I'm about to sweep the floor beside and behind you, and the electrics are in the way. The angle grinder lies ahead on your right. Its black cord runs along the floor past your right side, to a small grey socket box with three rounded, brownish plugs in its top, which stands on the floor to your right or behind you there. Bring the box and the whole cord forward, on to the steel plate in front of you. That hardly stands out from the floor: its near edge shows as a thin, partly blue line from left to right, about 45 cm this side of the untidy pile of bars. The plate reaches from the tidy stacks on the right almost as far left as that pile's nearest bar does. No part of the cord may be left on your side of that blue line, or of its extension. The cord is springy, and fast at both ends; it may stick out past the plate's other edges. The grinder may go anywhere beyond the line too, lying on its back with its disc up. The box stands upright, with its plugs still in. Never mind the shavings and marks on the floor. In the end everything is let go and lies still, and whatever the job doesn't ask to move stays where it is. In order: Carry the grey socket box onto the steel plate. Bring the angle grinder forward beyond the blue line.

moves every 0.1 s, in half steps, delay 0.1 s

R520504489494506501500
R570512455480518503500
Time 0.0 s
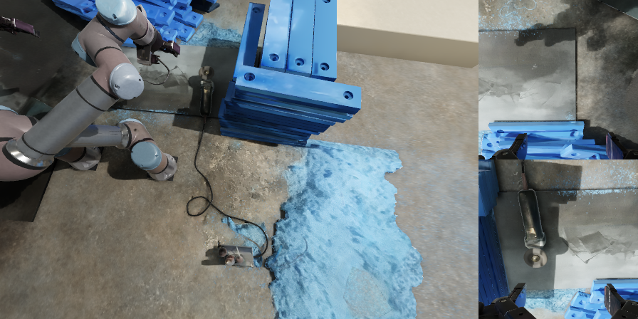C573 R430655403505588547401498514088 L294652420506587549401500513087

R635522399459536508500
R694528326434554515500
R667522342442548515500
R681518280427556523500
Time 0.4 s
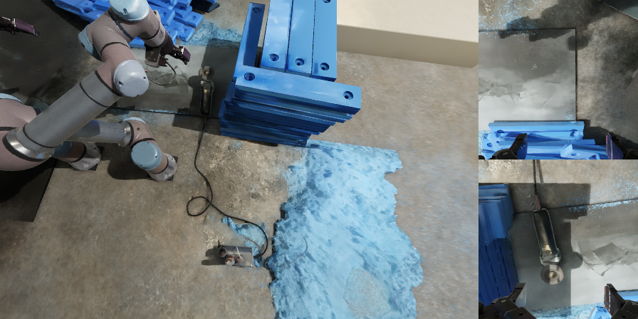C573 R443657393508594533404498527088 L294652420506587549401500513087

R628510327447542518500
R633500268435548529500
R596496320452536523500
R594482269442542534500
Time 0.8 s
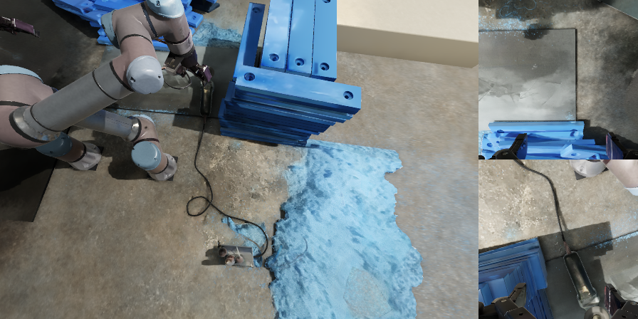C573 R462659369503600506412500547088 L294652420506587549401500513087

R580470241438544541500
R560472287451534536500
R544466291453532537500
R525470334466524530500
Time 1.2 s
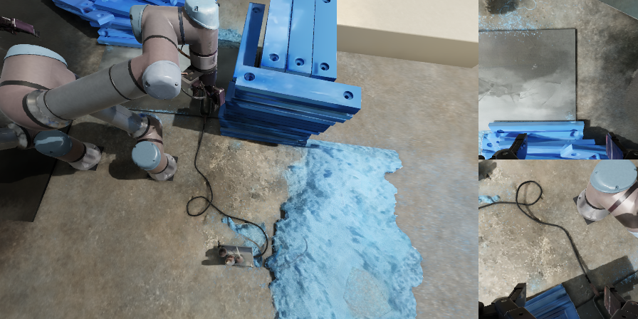C573 R472657342488598483421501561088 L294652420506587549401500513087

R516476383476516522500
R508484426485510514500
R503490460492506508500
R502496481497502505500
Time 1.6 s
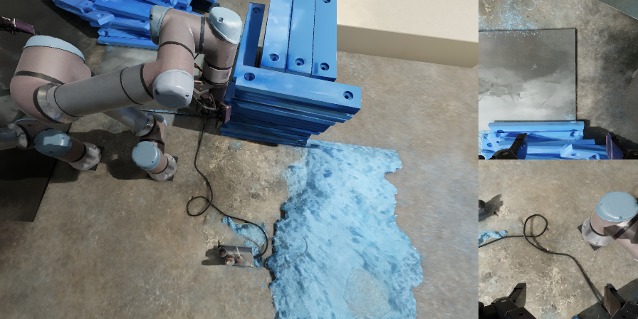C573 R474654326476593474426500567088 L294652420506587549401500513087

R502498489
R501498496
hold
hold
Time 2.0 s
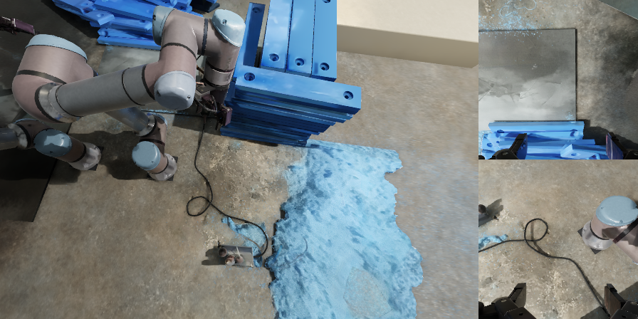C573 R475653324475593473426500568088 L294652420506587549401500513087

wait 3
R517506492500504500500
R560522466500514500500
R625550418500528500500
R692586353500546498500
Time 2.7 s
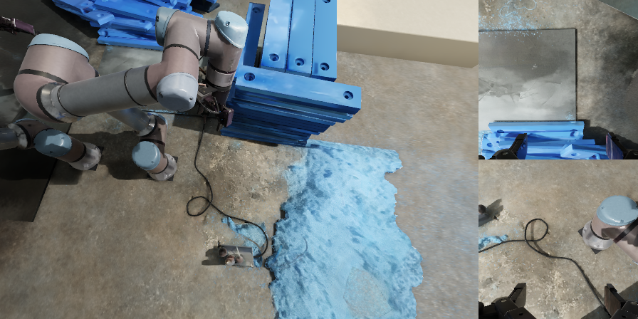C573 R477654323474593473428499569088 L294652420506587549401500513087

R668578367500542498500
R700614298500554498500
R646592339500542500500
R666636260500554500500
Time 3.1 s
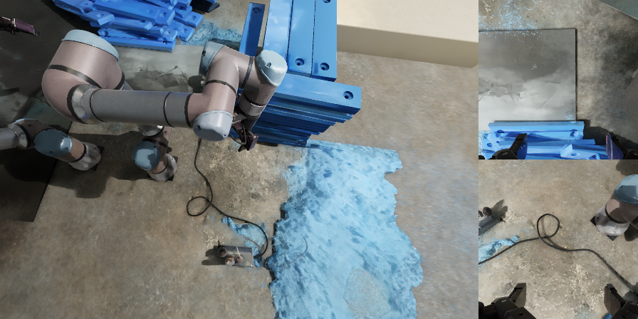C573 R499664306470593478441500581088 L294652420506587549401500513087

R622610308500542500500
R631660221500556500500
R595630279500544500500
R565600329500534500500
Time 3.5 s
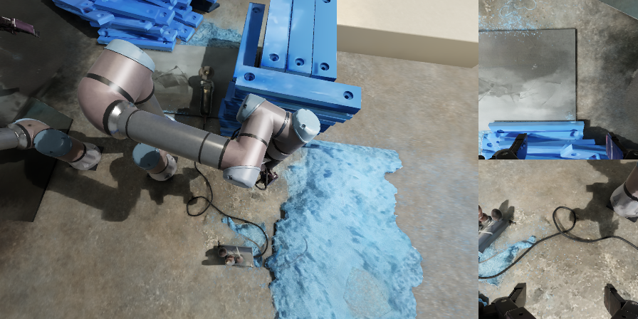C573 R516678280466593485458499591088 L294652420506587549401500513087

R556644263500544500500
R537614313500534500500
R524676223500550500500
R513642279500540500500
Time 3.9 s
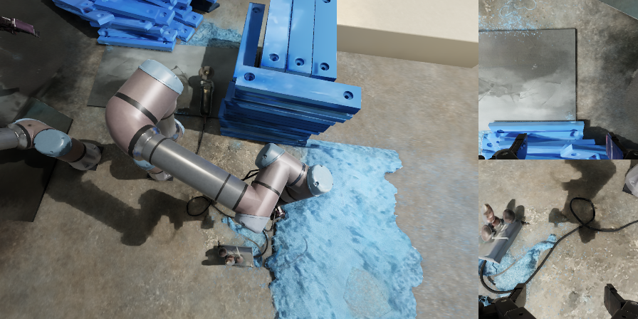C573 R524693255464593491474499597088 L294652420506587549401500513087

R504610333500530500500
R482644291498538500500
R458676255498544500500
R460652290498538500500
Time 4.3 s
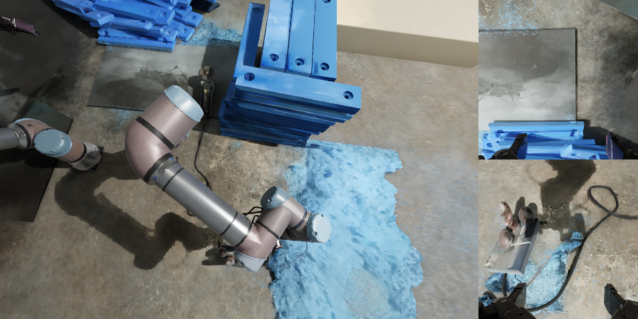C573 R525710230463593497490499599088 L294652420506587549401500513087

R443658289500538500500
R446628336500530500500
R459592384500522500500
R471558427500514498500
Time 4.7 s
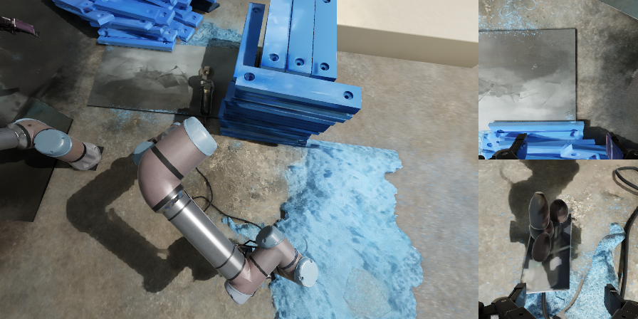C573 R519728205462593502505500600088 L294652420506587549401500513087

R485532460500508498500
R492516481
R496508491
R499504496
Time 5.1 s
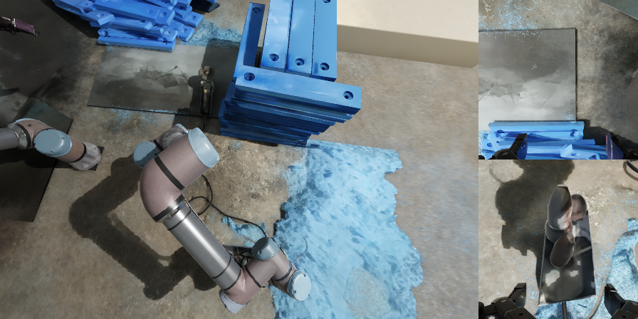C573 R516733198463593504510500600088 L294652420506587549401500513087

hold
hold
hold
hold
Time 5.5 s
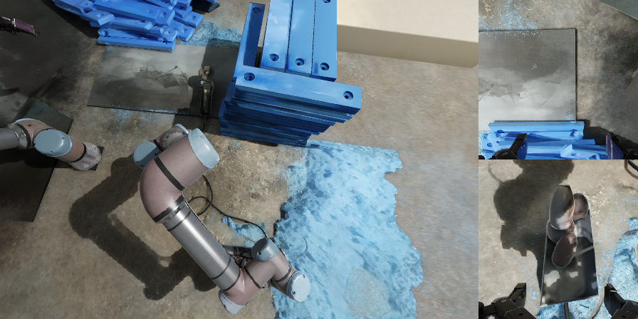C573 R516734198463593504510500599088 L294652420506587549401500513087

hold
L507500504
L527500518498500499500
L558500540493500496500
L599502565488502494500
L645506588484502491500
L695516607477502491500
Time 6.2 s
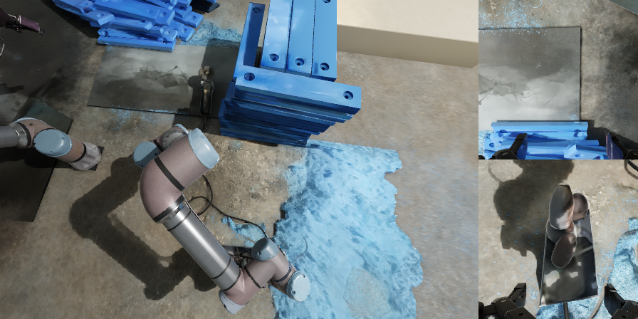C573 R516734198463593504510500599088 L300652424508588546401502513087

L743532618473500490500
L702530593478500493500
L737546591476500493500
L774568584474500494500
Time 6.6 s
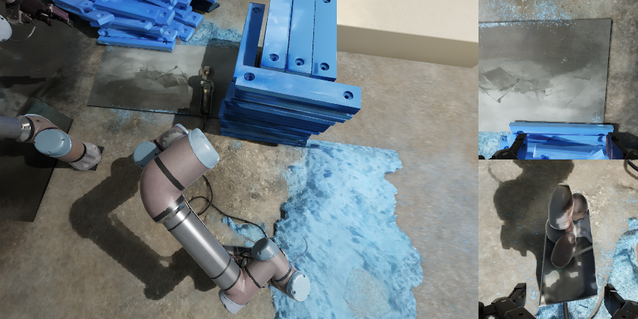C573 R516734198463593504510500599087 L324655437511592538401507513087

L726558565478500495500
L770584557475498498500
L704568537481498498500
L753596528478498501500
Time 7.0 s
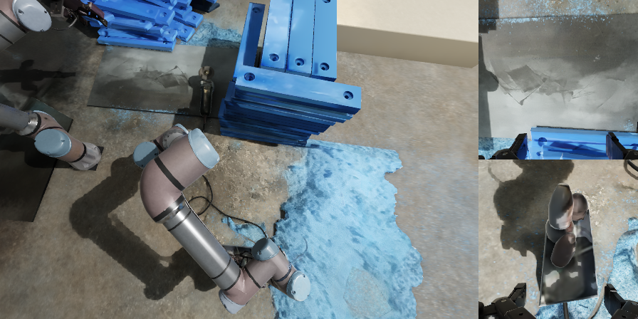C573 R516734198463593504510500599087 L353662446513595528401510511087

L693576517484498502500
L747610504480498503500
L690588497484498502500
L744622481481498505500
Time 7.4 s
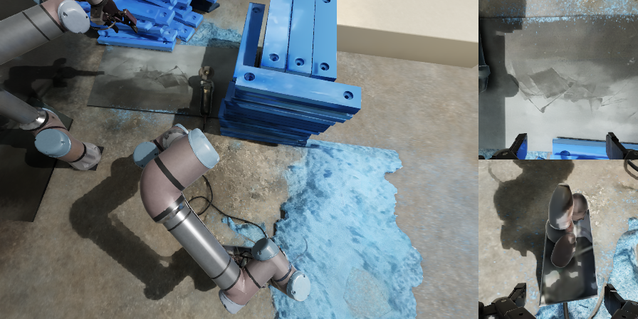C573 R516734198463593504510500599087 L379673448512597521401510510087

L686598480484498504500
L733632459481498506500
L676604463485498506500
L715638442483498508500
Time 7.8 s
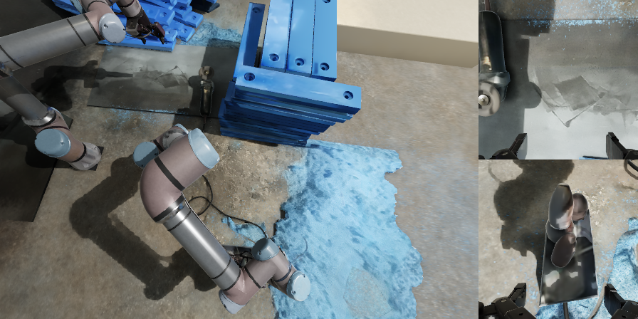C573 R516734198463593504510500599087 L405686446510599514401509508087

L663608452487498507500
L693640429486498509500
L705662410486496509500
L665634423488496509500
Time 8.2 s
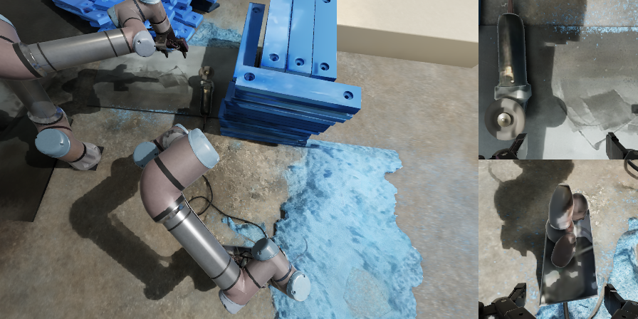C573 R516734198463593504510500599087 L427701440507599508400506507087

L666644410488496509500
L651640408490496510500
L635632409492498510500
L606608424494498508500
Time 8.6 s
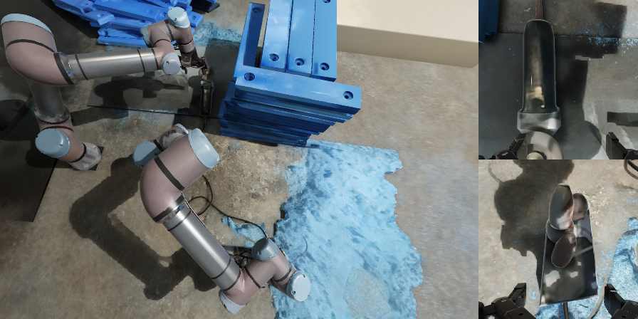C573 R516734198463593504510500599087 L447718430503600503400502505087

L572574446495498505500
L542544468
L523524482
L512512491
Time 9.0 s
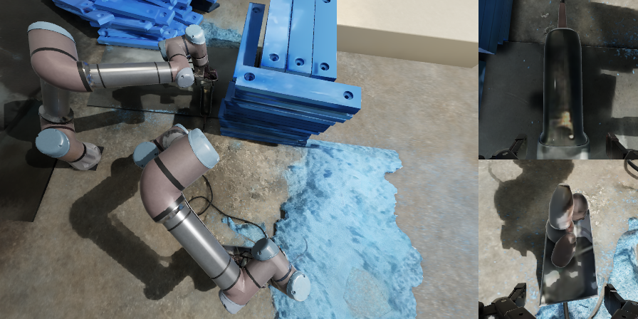C573 R516734198463593504510500599087 L457728423500600500400500504087

L507506494
L503502497
hold
hold
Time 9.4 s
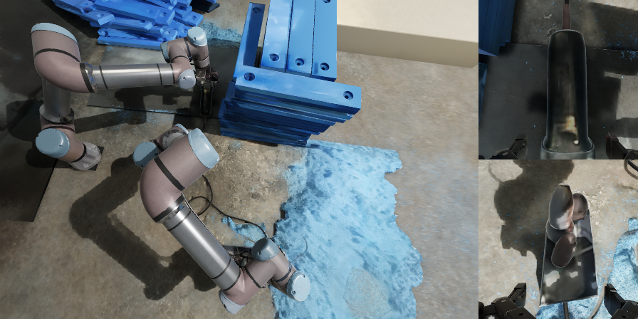C573 R516734198463593504510500599087 L458729422500600500400500504087

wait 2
R489500507498500499500 L496510499
R480498513493500496500 L493522497
R473498518490500494500 L489534496
R471498517490500492500 L489534496
R478500513492500494500 L491538496
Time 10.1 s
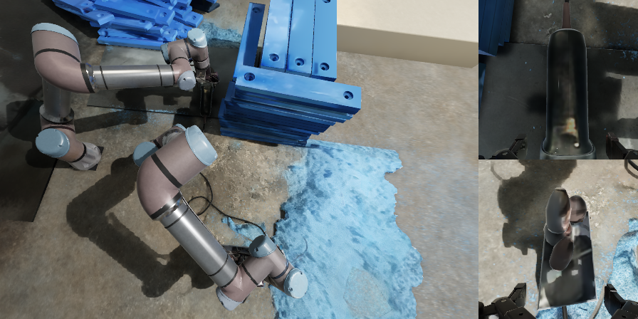C573 R515734199465594502510502599087 L458731421500600500400500504087

R483504508495500497500 L493542497
R489508505 L496546499
R492510502 L496552499
R494510501 L496552499
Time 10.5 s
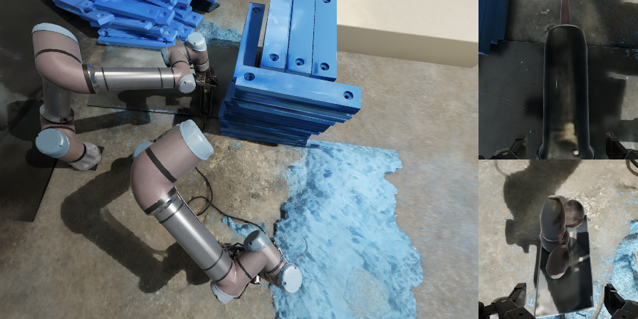C573 R512734200467594500510504599087 L457736421500600500400500504087

R494512501 L498554499
R494512501 L498554499
R494512501 L498552499
R492520500 L498542499
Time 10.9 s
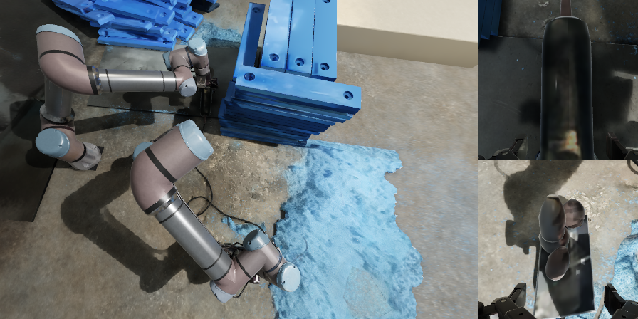C573 R512735200466594499510504599087 L457742421500600500400500504087

R490530500 L498532499
R485538499 L498522499
R484546500 L498516499
R484550500 L498514499
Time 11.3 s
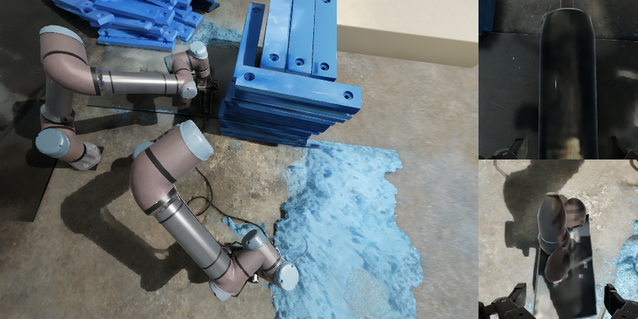C573 R511737200467594499510504599087 L457745421500600500400500504087

R484550500 L498512500
R482552500 L498512500
R484548502 L498510500
R486542501 L498512499
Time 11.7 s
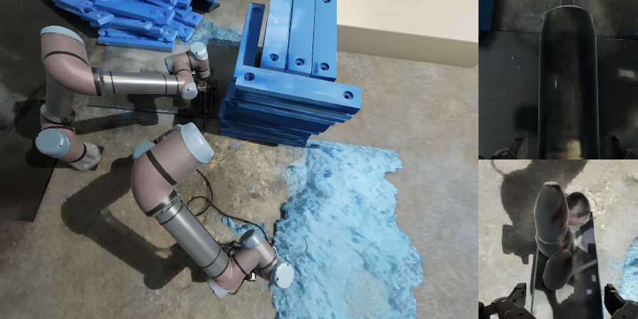C573 R509743200467594499510504599087 L457746421500600500400500504087

R486538501 L496516499
R488532501 L496514499
R490528500 L496512499
R492520502 L498508500
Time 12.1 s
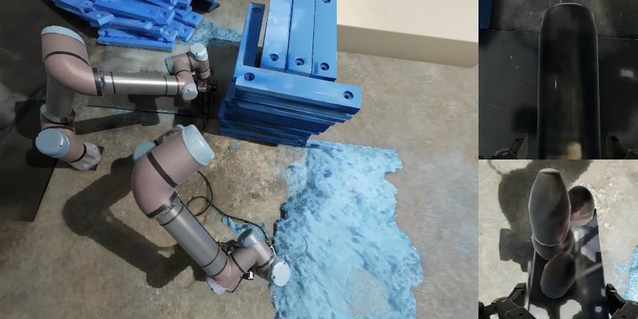C573 R507747200467594499510504599087 L457748421500600500400500504087

R496516501 L498506500
R496510501 L498504500
R498508500
R498506500
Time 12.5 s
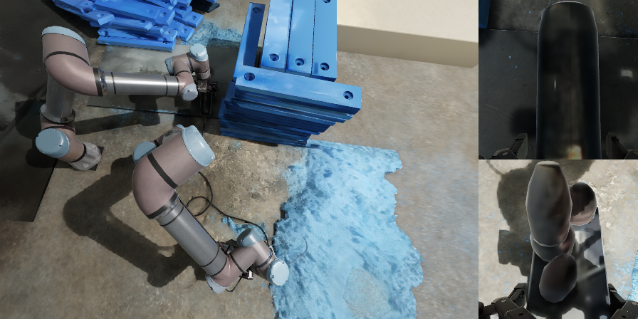C573 R507749200467594499510504599087 L457748421500600500400500504087

R499506502
R499504502500500500460 L500498500500500500460
R499504502500500500460 L500498500500500500460
R500502500500500500460 L500498500500500500460
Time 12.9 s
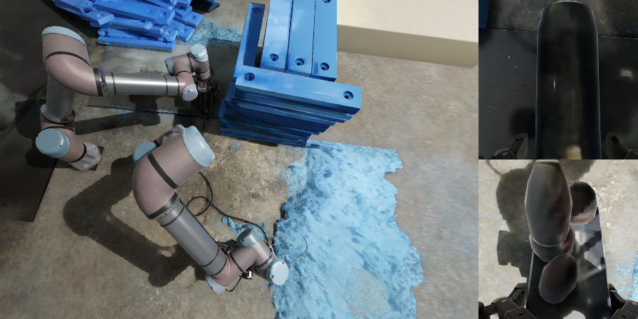C573 R507749200467594499510504599087 L457749421500600500400500504087

hold
R500500500500500500460 L500498500500500500460
R500500500500500500460 L500498500500500500460
R500498500500500500460 L500498500500500500460
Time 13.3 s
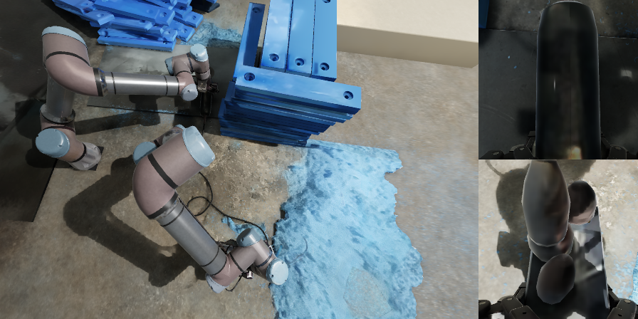C573 R507749200467594499510504599080 L457749421500600500400500504065

L500498500500500500460
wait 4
R500490500 L500488500
R500480500 L500476500
R500472500 L502464501
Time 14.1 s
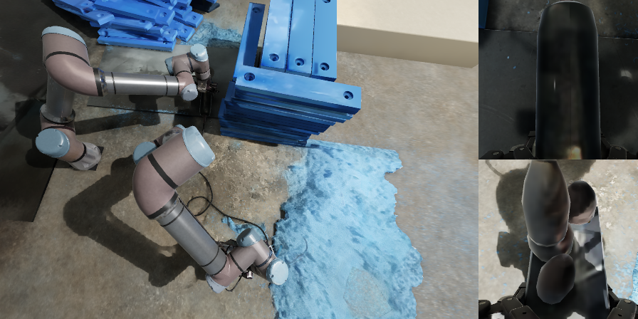C573 R507749200466594500510504599080 L457749421499600500400499504066

R501464498 L504452501
R501460498 L507446503
R501458498 L505444503
R501458498 L504444501
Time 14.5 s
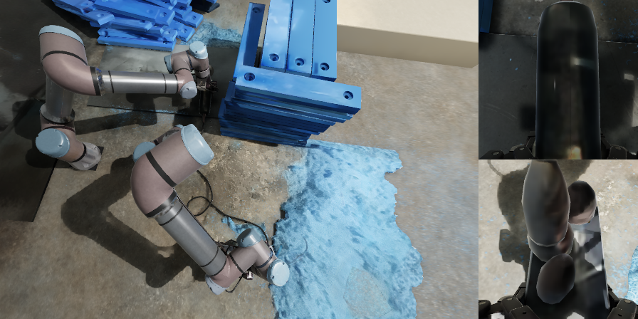C573 R506746200466594500510504599080 L456744421499600500400499504066

R501462498 L504450501
R501472498 L504462501
R501480498 L504472501
R501488498 L504482501
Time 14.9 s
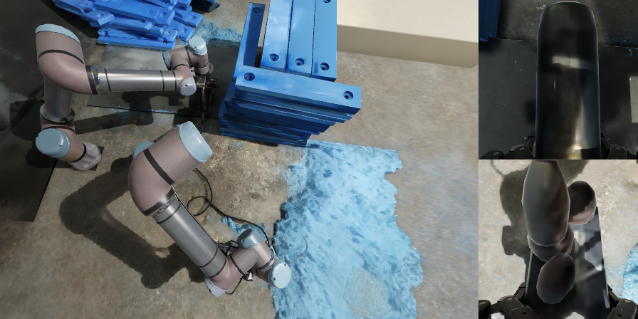C573 R507742200466594500510504599080 L457739421499600500400499504066

R501492498 L504488501
R501494498 L504490501
L504492501
L504492501
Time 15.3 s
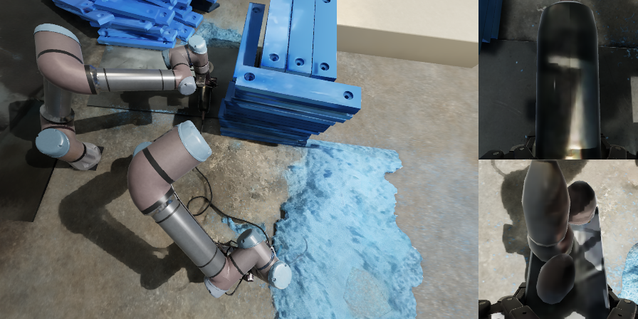C573 R507741200466594500510504599080 L457738421499600500400499504066

L502494501
hold
hold
hold
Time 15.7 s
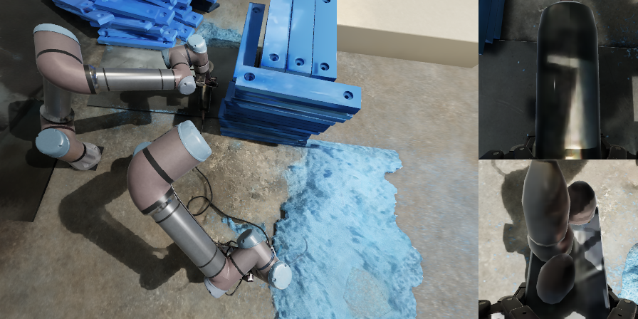C573 R507740200467594499510504599080 L457737421500600500400500504066

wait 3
L487502507500496500490
L454502523500482500490
L404502547500462500490
L342504569500438500490
L284506585500416500490
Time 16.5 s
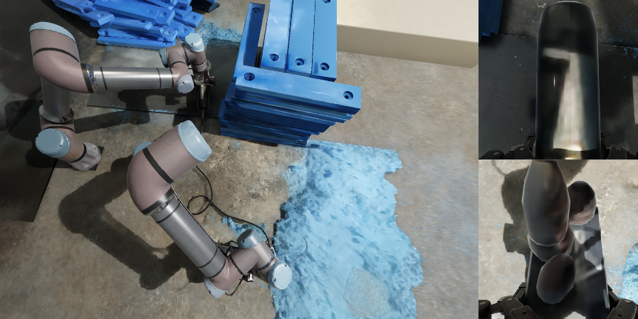C573 R507740200467594499510504599080 L452737423500600500400500497066

L233508586500400500490
L279508565500418500490
L256512554500410500490
L244516539500406500490
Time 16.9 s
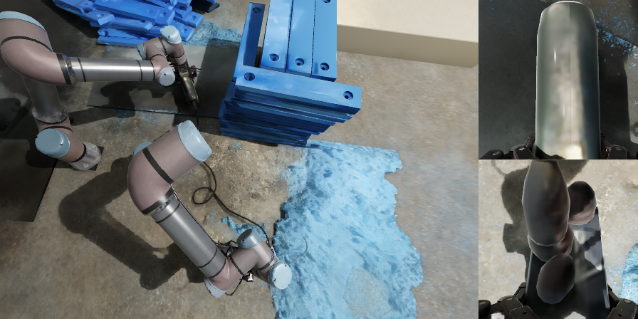C573 R507740200467594499510504599080 L426737433500600500407500462066

L294514525500426500490
L280518516498420500490
L287520502498424500490
L298522495498426500490
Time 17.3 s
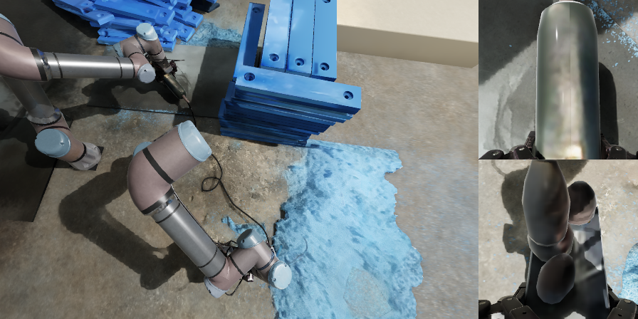C573 R507741200467594499510504599080 L399739437500600500426501433066

L333520489498440500490
L385516490500458500490
L430510491500476500490
L464506494500486500490
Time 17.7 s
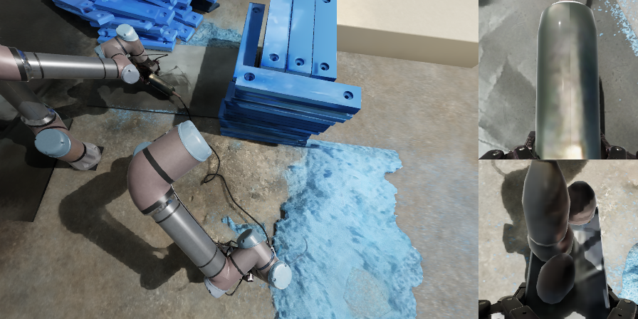C573 R507741200467594499510504599080 L379741437500600500445500416066

L481504496500494500490
L489504498
L493504497
L496504499
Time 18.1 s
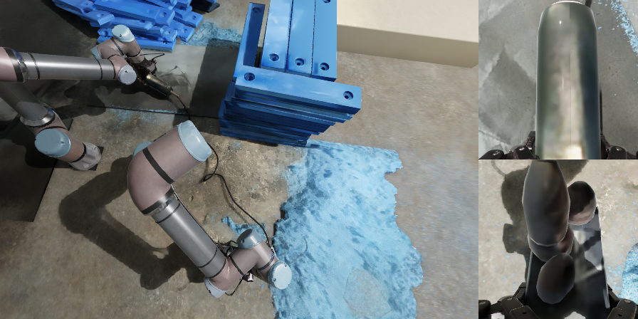C573 R507741200466594499510504599080 L375741437500600500449501414066

hold
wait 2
R507488515500498500490
R530454557500490500490
R559404624502482500490
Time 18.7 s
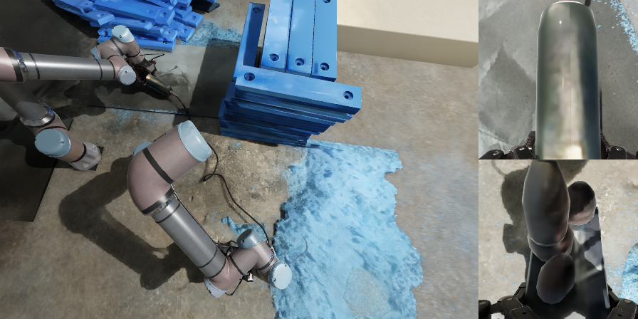C573 R507740200466594499510504599080 L375741436500600500449500414066

R583342707502470500490
R570362687502474500490
R567320753502466501490
R544362697502474501490
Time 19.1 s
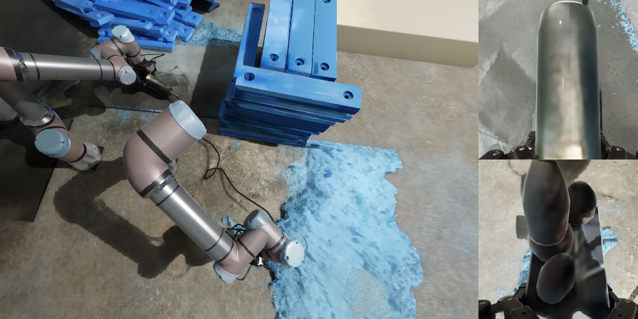C573 R515726219467594497501503600080 L375741436500600500449500414066

R529320768502464501490
R514360710502472501490
R486316785502462501490
R480358722500470502490
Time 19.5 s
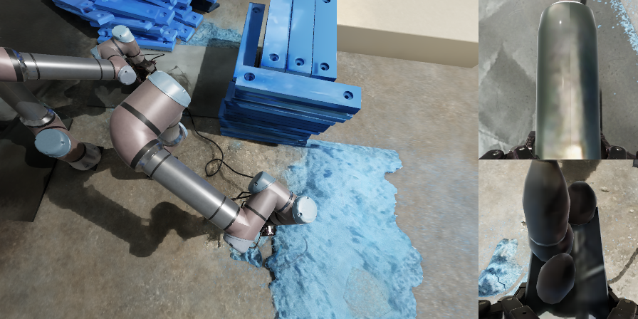C573 R520707247466594494487502599080 L375741436500600500449500414066

R479394667500478502490
R441362723500468502490
R448392674500476502490
R396346750500464502490
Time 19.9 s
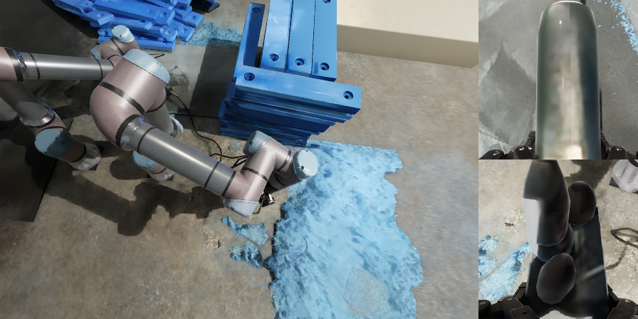C573 R517691272467594490476502597080 L375741436500600500449500414066

R408378696500470502490
R350350740500462502490
R377386680500470502490
R325370703500464502490
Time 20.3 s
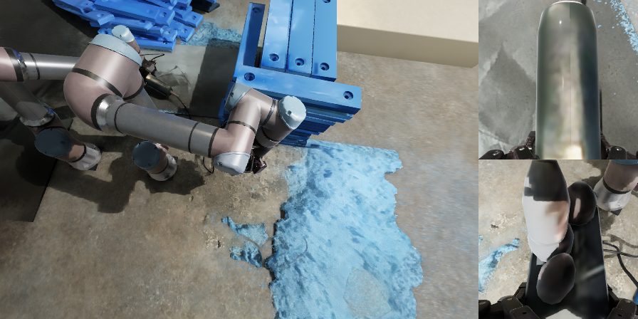C573 R505675299467593486463501593080 L375741436500600500449500414066

R360404647500472502490
R318394655500468502490
R297398643500466502490
R332420609500472502490
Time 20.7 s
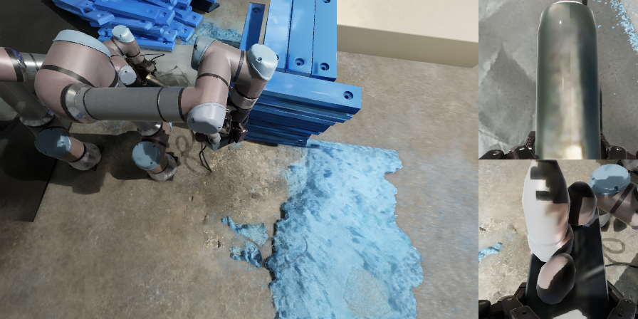C573 R486662320469593482451500587080 L375741436500600500449500414066

R336430591500474502490
R371448563500480502490
R409466542500486502490
R442478524500492500490
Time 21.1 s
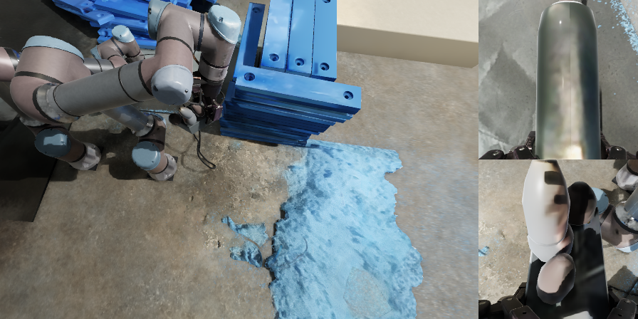C573 R467653332470593478441500581080 L375741436500600500449500414066

R468488512
R483494506
R493496504
R496498501
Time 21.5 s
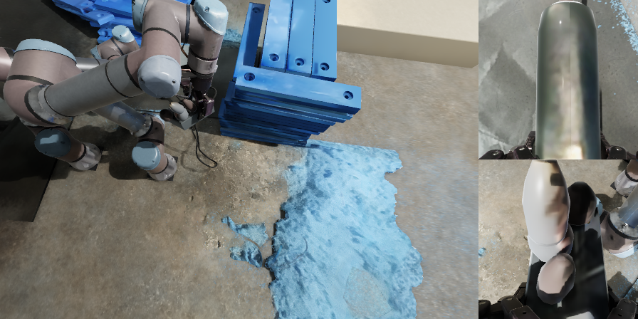C573 R462651334471593478439500579080 L375741436500600500449500414066

hold
hold
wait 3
L473498508500492500490
L404498530500472500490
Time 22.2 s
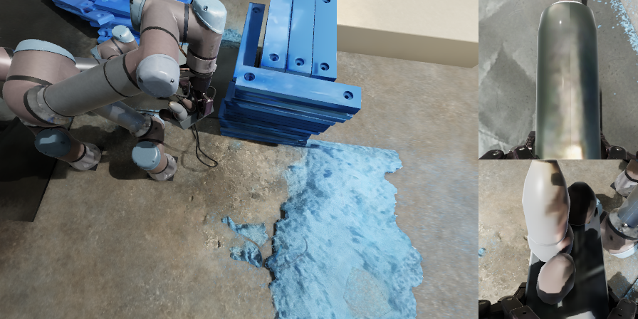C573 R461650334471593478439500579080 L375741436500600500449500414066

L313498551500444500490
L220498559498416500490
L257498548498426500490
L224500531498416500490
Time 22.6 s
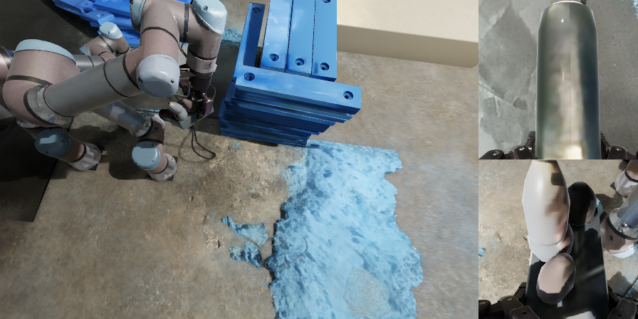C573 R461650334471593478439500579080 L357741442500600500466500406066

L300500515500440500490
L291502501500436500490
L324502493500446500490
L369502493500460500490
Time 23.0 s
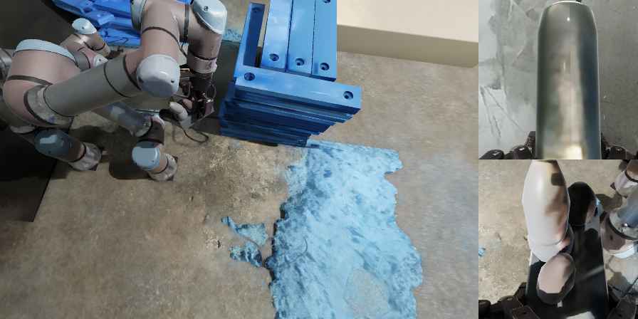C573 R461650334471593478439500579080 L329741444500600500495500400066

L414502493500474500490
L452500497500486500490
L477500497500492500490
L487500499
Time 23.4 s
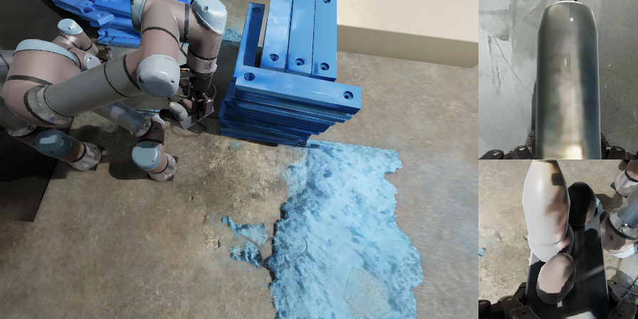C573 R461650334471593478439500579080 L317741444500600500508500400066

L494500499
hold
hold
hold
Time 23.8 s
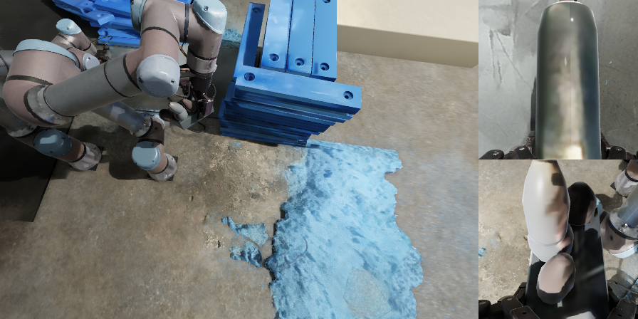C573 R461650334471593478439500579080 L315741443500600500509500400066

R503498505500496500490
R515494519502484500490
R530488542502464500490
R549478571504440499490
R564470608505416497490
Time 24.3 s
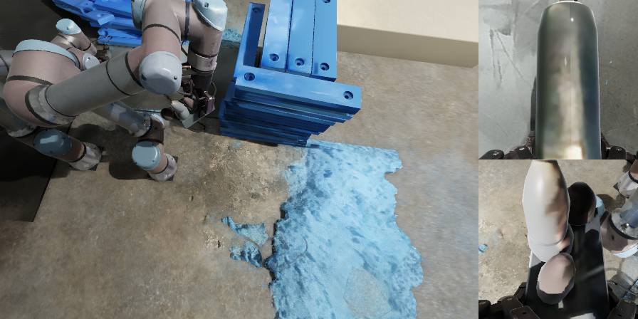C573 R463650336472593476434500575080 L315741443500600500510500400066

R573464649507394496490
R573460692507374496490
R563460738507358496490
R543470695506388499490
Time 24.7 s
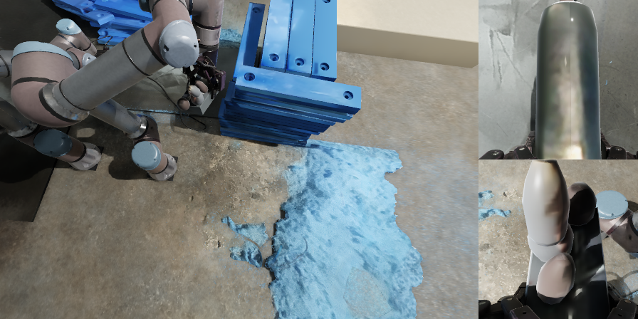C573 R471646352485594470410499543080 L315741443500600500509500400066

R524470727504380499490
R498472757502372500490
R489478712501396498490
R461480747500382498490
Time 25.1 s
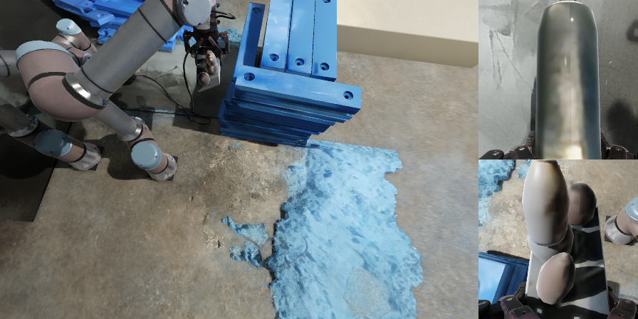C573 R475642379502595468400499492080 L315741443500600500509500400066

R427482771499374496490
R432486721500398498490
R400488743497390497490
R368490748497386497490
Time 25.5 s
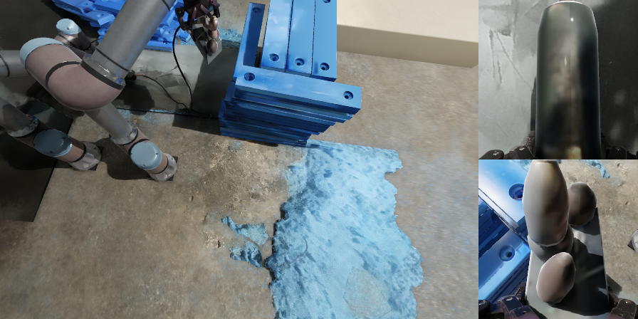C573 R469640408517595473415500447080 L315741443500600500509500400066

R387494696497410497490
R360496703497406495490
R345498692497408495490
R333500684497410495490
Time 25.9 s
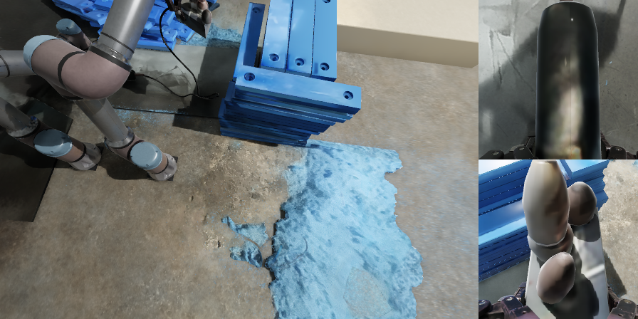C573 R455639434528594481444500417080 L315741444500600500509500400066

R340500662497418495490
R370500622497436495490
R412500580499458496490
R447500545500476498490
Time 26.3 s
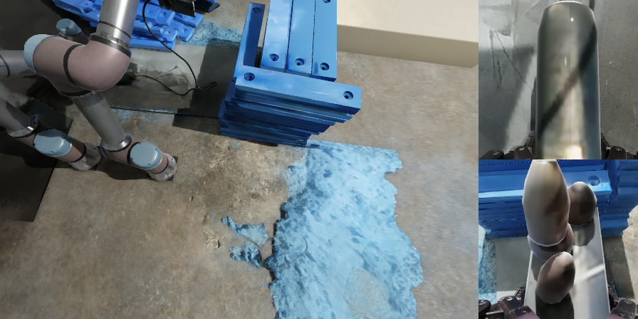C573 R437639454535593491475500403080 L315741443500600500509500400066

R472500523500488498490
R488500511
R495500505
R499500504
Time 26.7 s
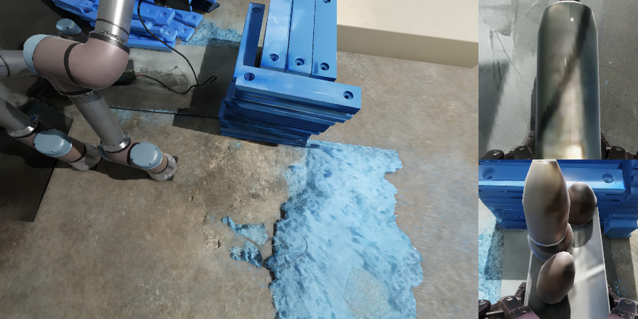C573 R432639458537593493482500402080 L315741443500600500509500400066

hold
hold
hold
hold
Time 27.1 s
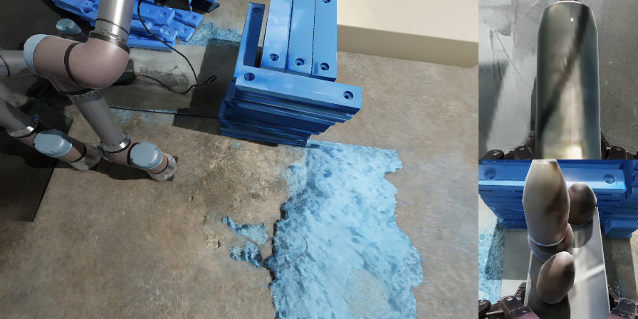C573 R432639458537593493483500401080 L315741443500600500509500400066

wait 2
R499508504
R497534521500498500490
R491574543500494500490
R483624570500492500490
R473674588500488500490
R464720601500486500490
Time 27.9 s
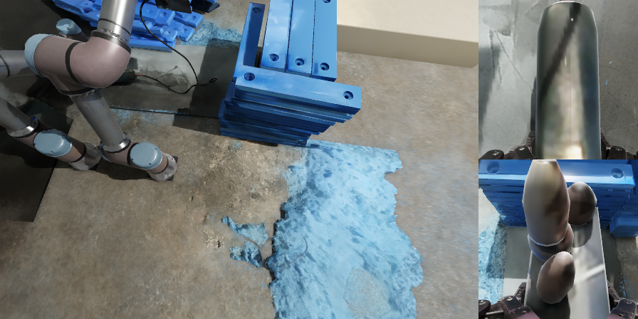C573 R431646463537593494484500401080 L315741443500600500509500400066

R469684579500488500490
R460712575498486500490
R449738565498484500490
R456694549498486500490
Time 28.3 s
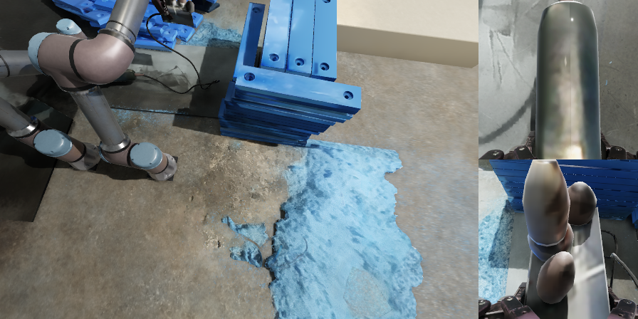C573 R427670474537593496490500401080 L315741443500600500509500400066

R445724539500484502490
R438742525500484502490
R448696514500488502490
R441712501500486500490
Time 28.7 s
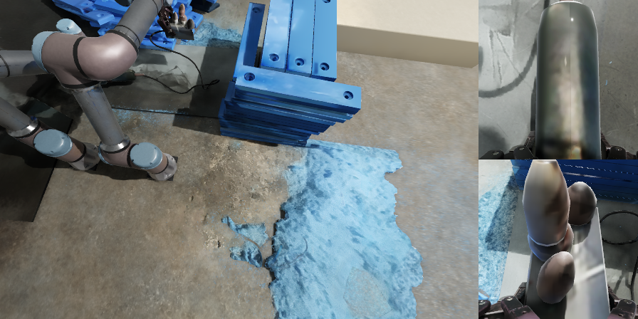C573 R421697480537593499496500400080 L315741443500600500509500400066

R437716486500486500490
R434720472500484500490
R436710461498486500490
R443678458498486500490
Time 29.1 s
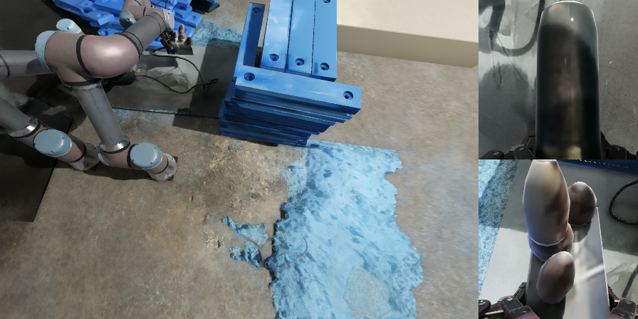C573 R414722479537593501502500400080 L315741443500600500509500400066

R457634463498490500490
R471588474500494500490
R482552484
R490528490
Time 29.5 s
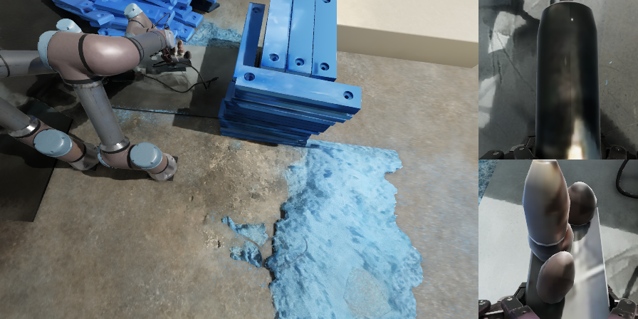C573 R409740475537593502506500400080 L315741443500600500509500400066

R494514493
R497508497
R499504496
hold
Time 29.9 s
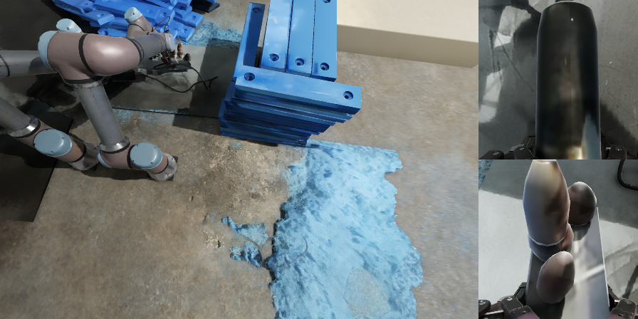C573 R408742474537593503507500400080 L315741443500600500509500400066

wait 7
R500496502
R500502502 L500506500
R500508502 L500510500
R500512502 L500514500
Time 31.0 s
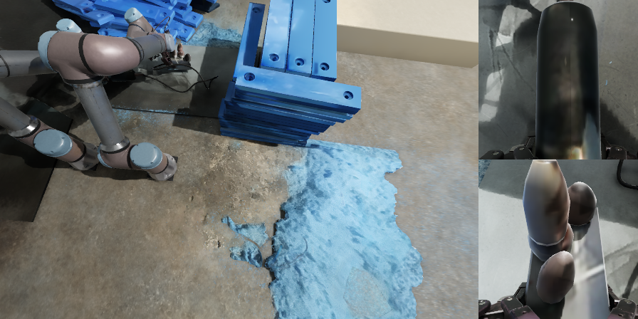C573 R408742474537593502507500400080 L315741444500600500509500400066

R500516502 L500518500
R500520502 L500518500
R500520500 L500518500
R500520498 L500516498
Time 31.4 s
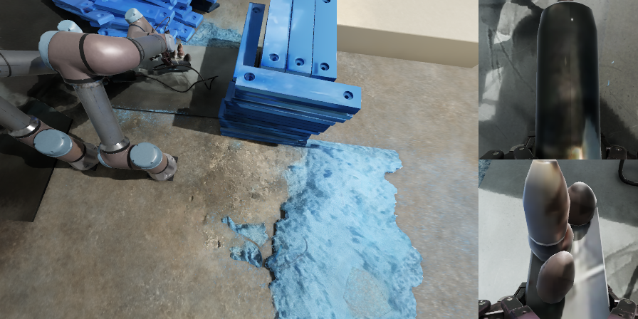C573 R408743474537593503507500400080 L316743444500600500509500400066

R500520498 L500516498
R500518498 L500514498
R500518498 L500514498
R500516498 L500512500
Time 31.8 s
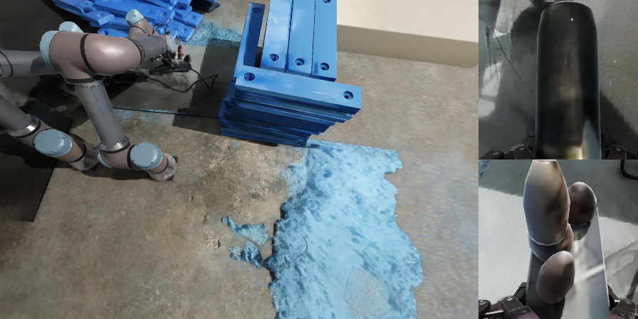C573 R408745474537593503507500400080 L316745444500600500509500400066

R500516498 L500512500
R500516498 L500510500
R500514498 L500510498
R500514498 L500510498
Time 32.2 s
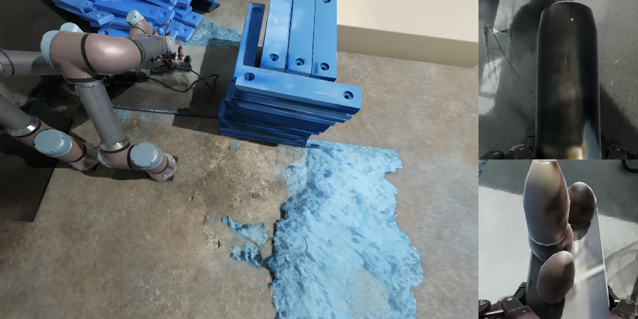C573 R408746474537593503507500400080 L316746444500600500509500400066

R500514498 L500510498500502502490
R500514498 L500510498
R500516498 L500510498
R500516498 L500510498
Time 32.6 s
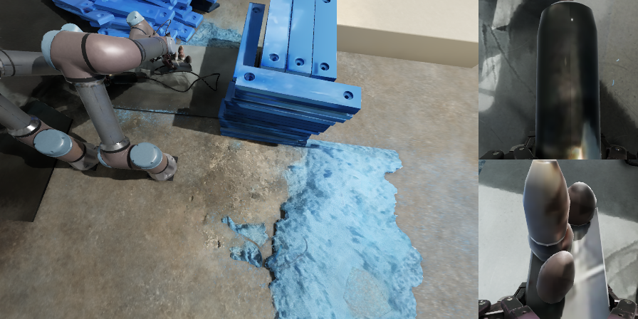C573 R408747475537593503507500400080 L315747444500600500509500400066

R500514498 L500510500
R500512498 L500508500
R500510498 L500506500
R500508498 L501504498
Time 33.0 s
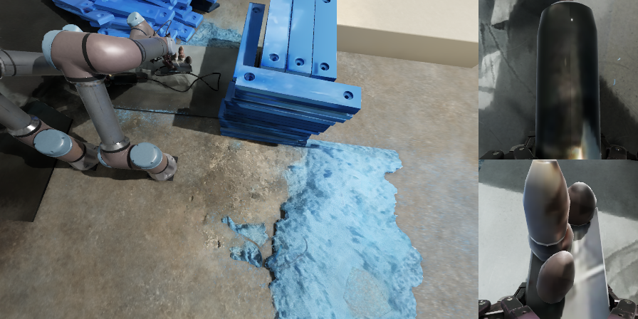C573 R408748475537593503507500400080 L315748444500600500509500400066

R500508498
R500506498
hold
hold
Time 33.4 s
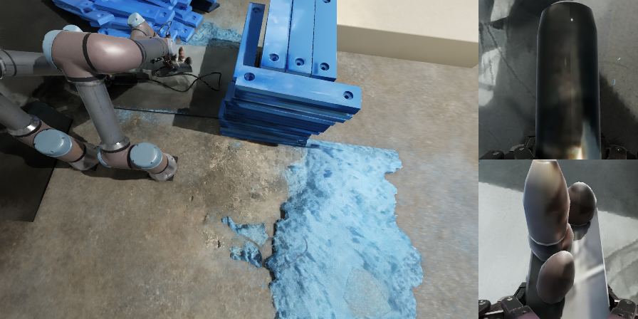C573 R408749474537593503507500400080 L315748444499600500509500400066

hold
R500498500500498500514 L500500500500500500522
R500498502500498500508 L500500502500500500522
R500498502500498500508 L499500502500500500522
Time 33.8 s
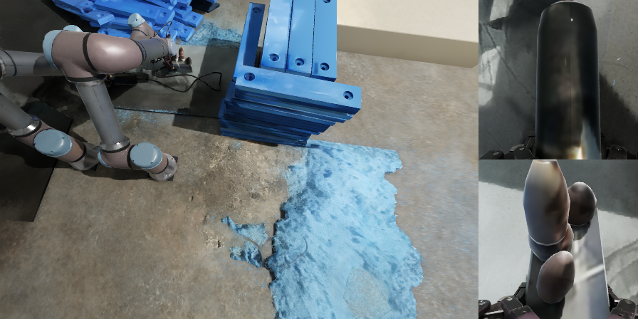C573 R408749474537593503507500400080 L316748443499600500508500400066

R500498502500500500508 L499500502500500500522
R500498502500500500508 L498498500500500500520
L498500500500500500505
hold
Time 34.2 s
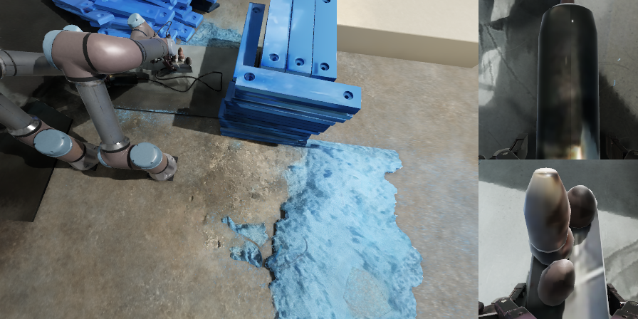C573 R408749474537593503508500400087 L316748444499600500508500400087

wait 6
R496488499 L502488500
R491478498 L502476500
R485466497 L502464500
R481458498 L502454501
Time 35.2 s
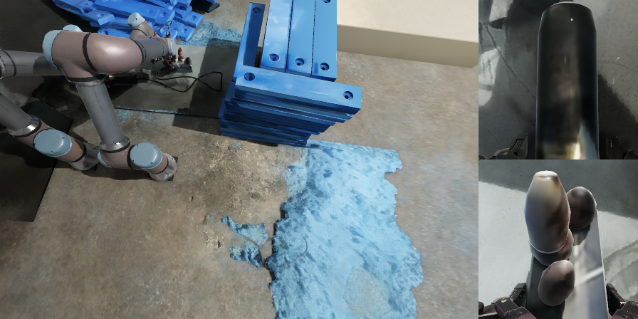C573 R408748474537593502507500400087 L315747443499600500508500400087

R479454499 L502450501
R479452499 L502448501
R480452501 L502448501
R484456500 L502454501
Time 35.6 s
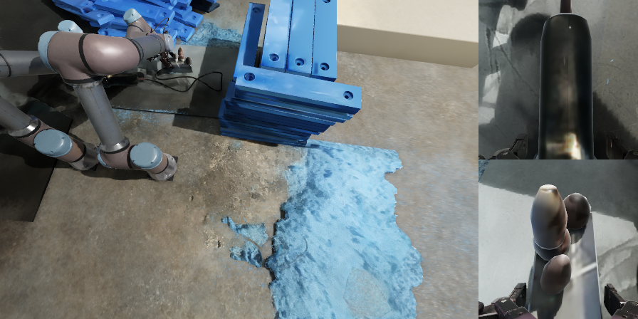C573 R406743474537593502507500400087 L315742444499600500508500400087

R484456500 L502454501
R484456500 L502452501
R482454500 L502450500
R479452499 L502448500
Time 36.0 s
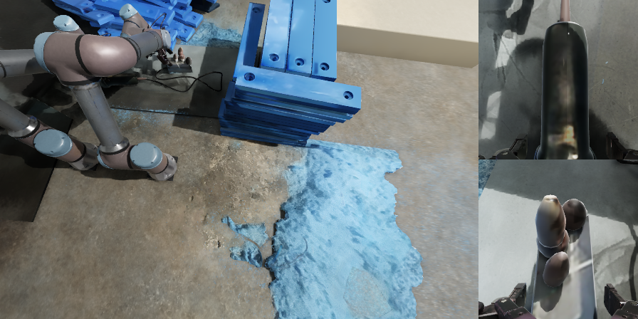C573 R404738474537593502507500400087 L315737444499600500508500400087

R479452499 L502448500
R479450499 L502448501
R479450499 L502448501
R482456500 L502452501
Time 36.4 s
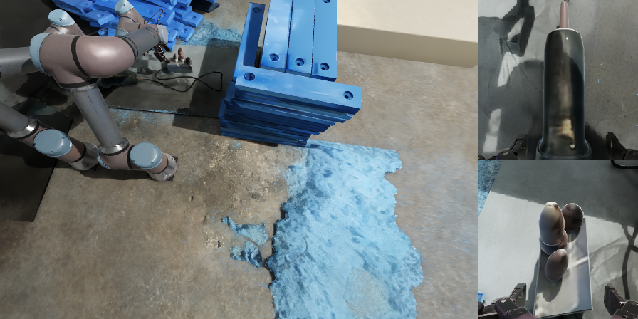C573 R401732474537593502507500400087 L315731443499600500508500400087

R487468499 L502464501
R492478500 L502476501
R494488499 L502486501
R496492501 L502492501
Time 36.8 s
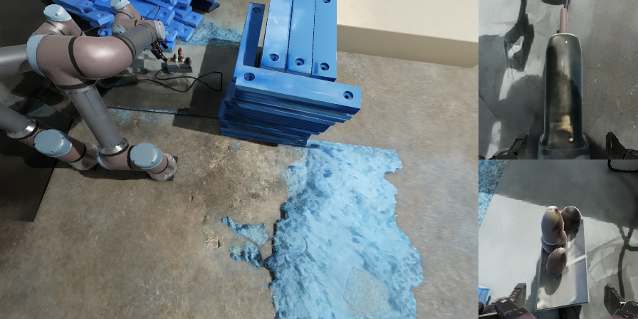C573 R400729474537593502507500400087 L315726444499600500508500400087

R498494500 L502496500
R498496500
hold
hold
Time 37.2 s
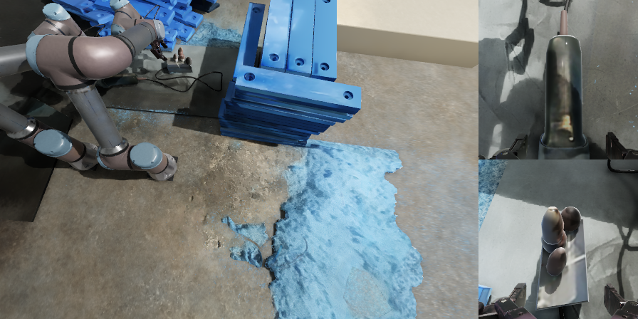C573 R400728474537593502507500400087 L315725444499600500508500400087

hold
hold
hold
hold
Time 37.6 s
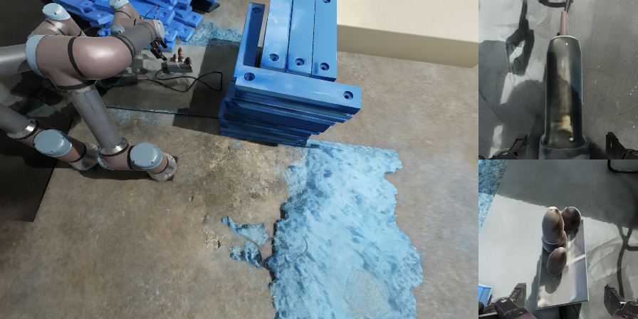C573 R399728474537593503507500400087 L316725444500600500508501400087

hold
hold
hold
hold
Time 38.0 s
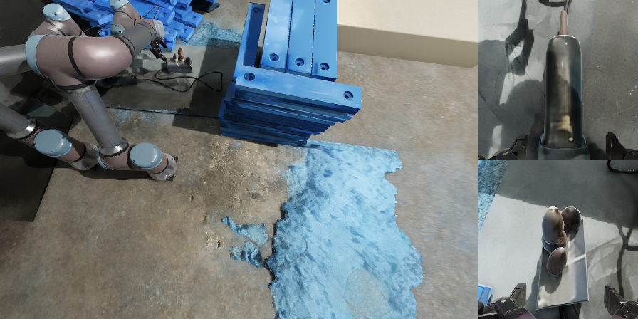C573 R399728474537593503507500400087 L316726443499600500508500400087

hold
hold
hold
hold
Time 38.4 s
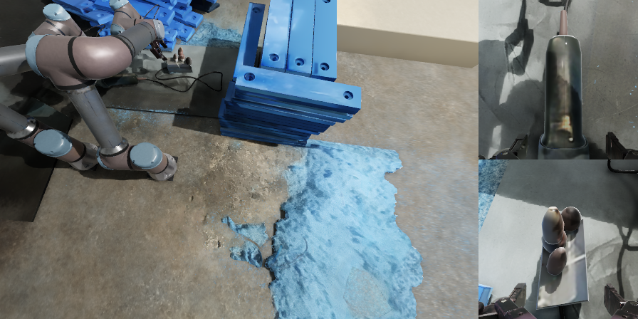C573 R399728474537593503507500400087 L316726443499600500508500400087

done
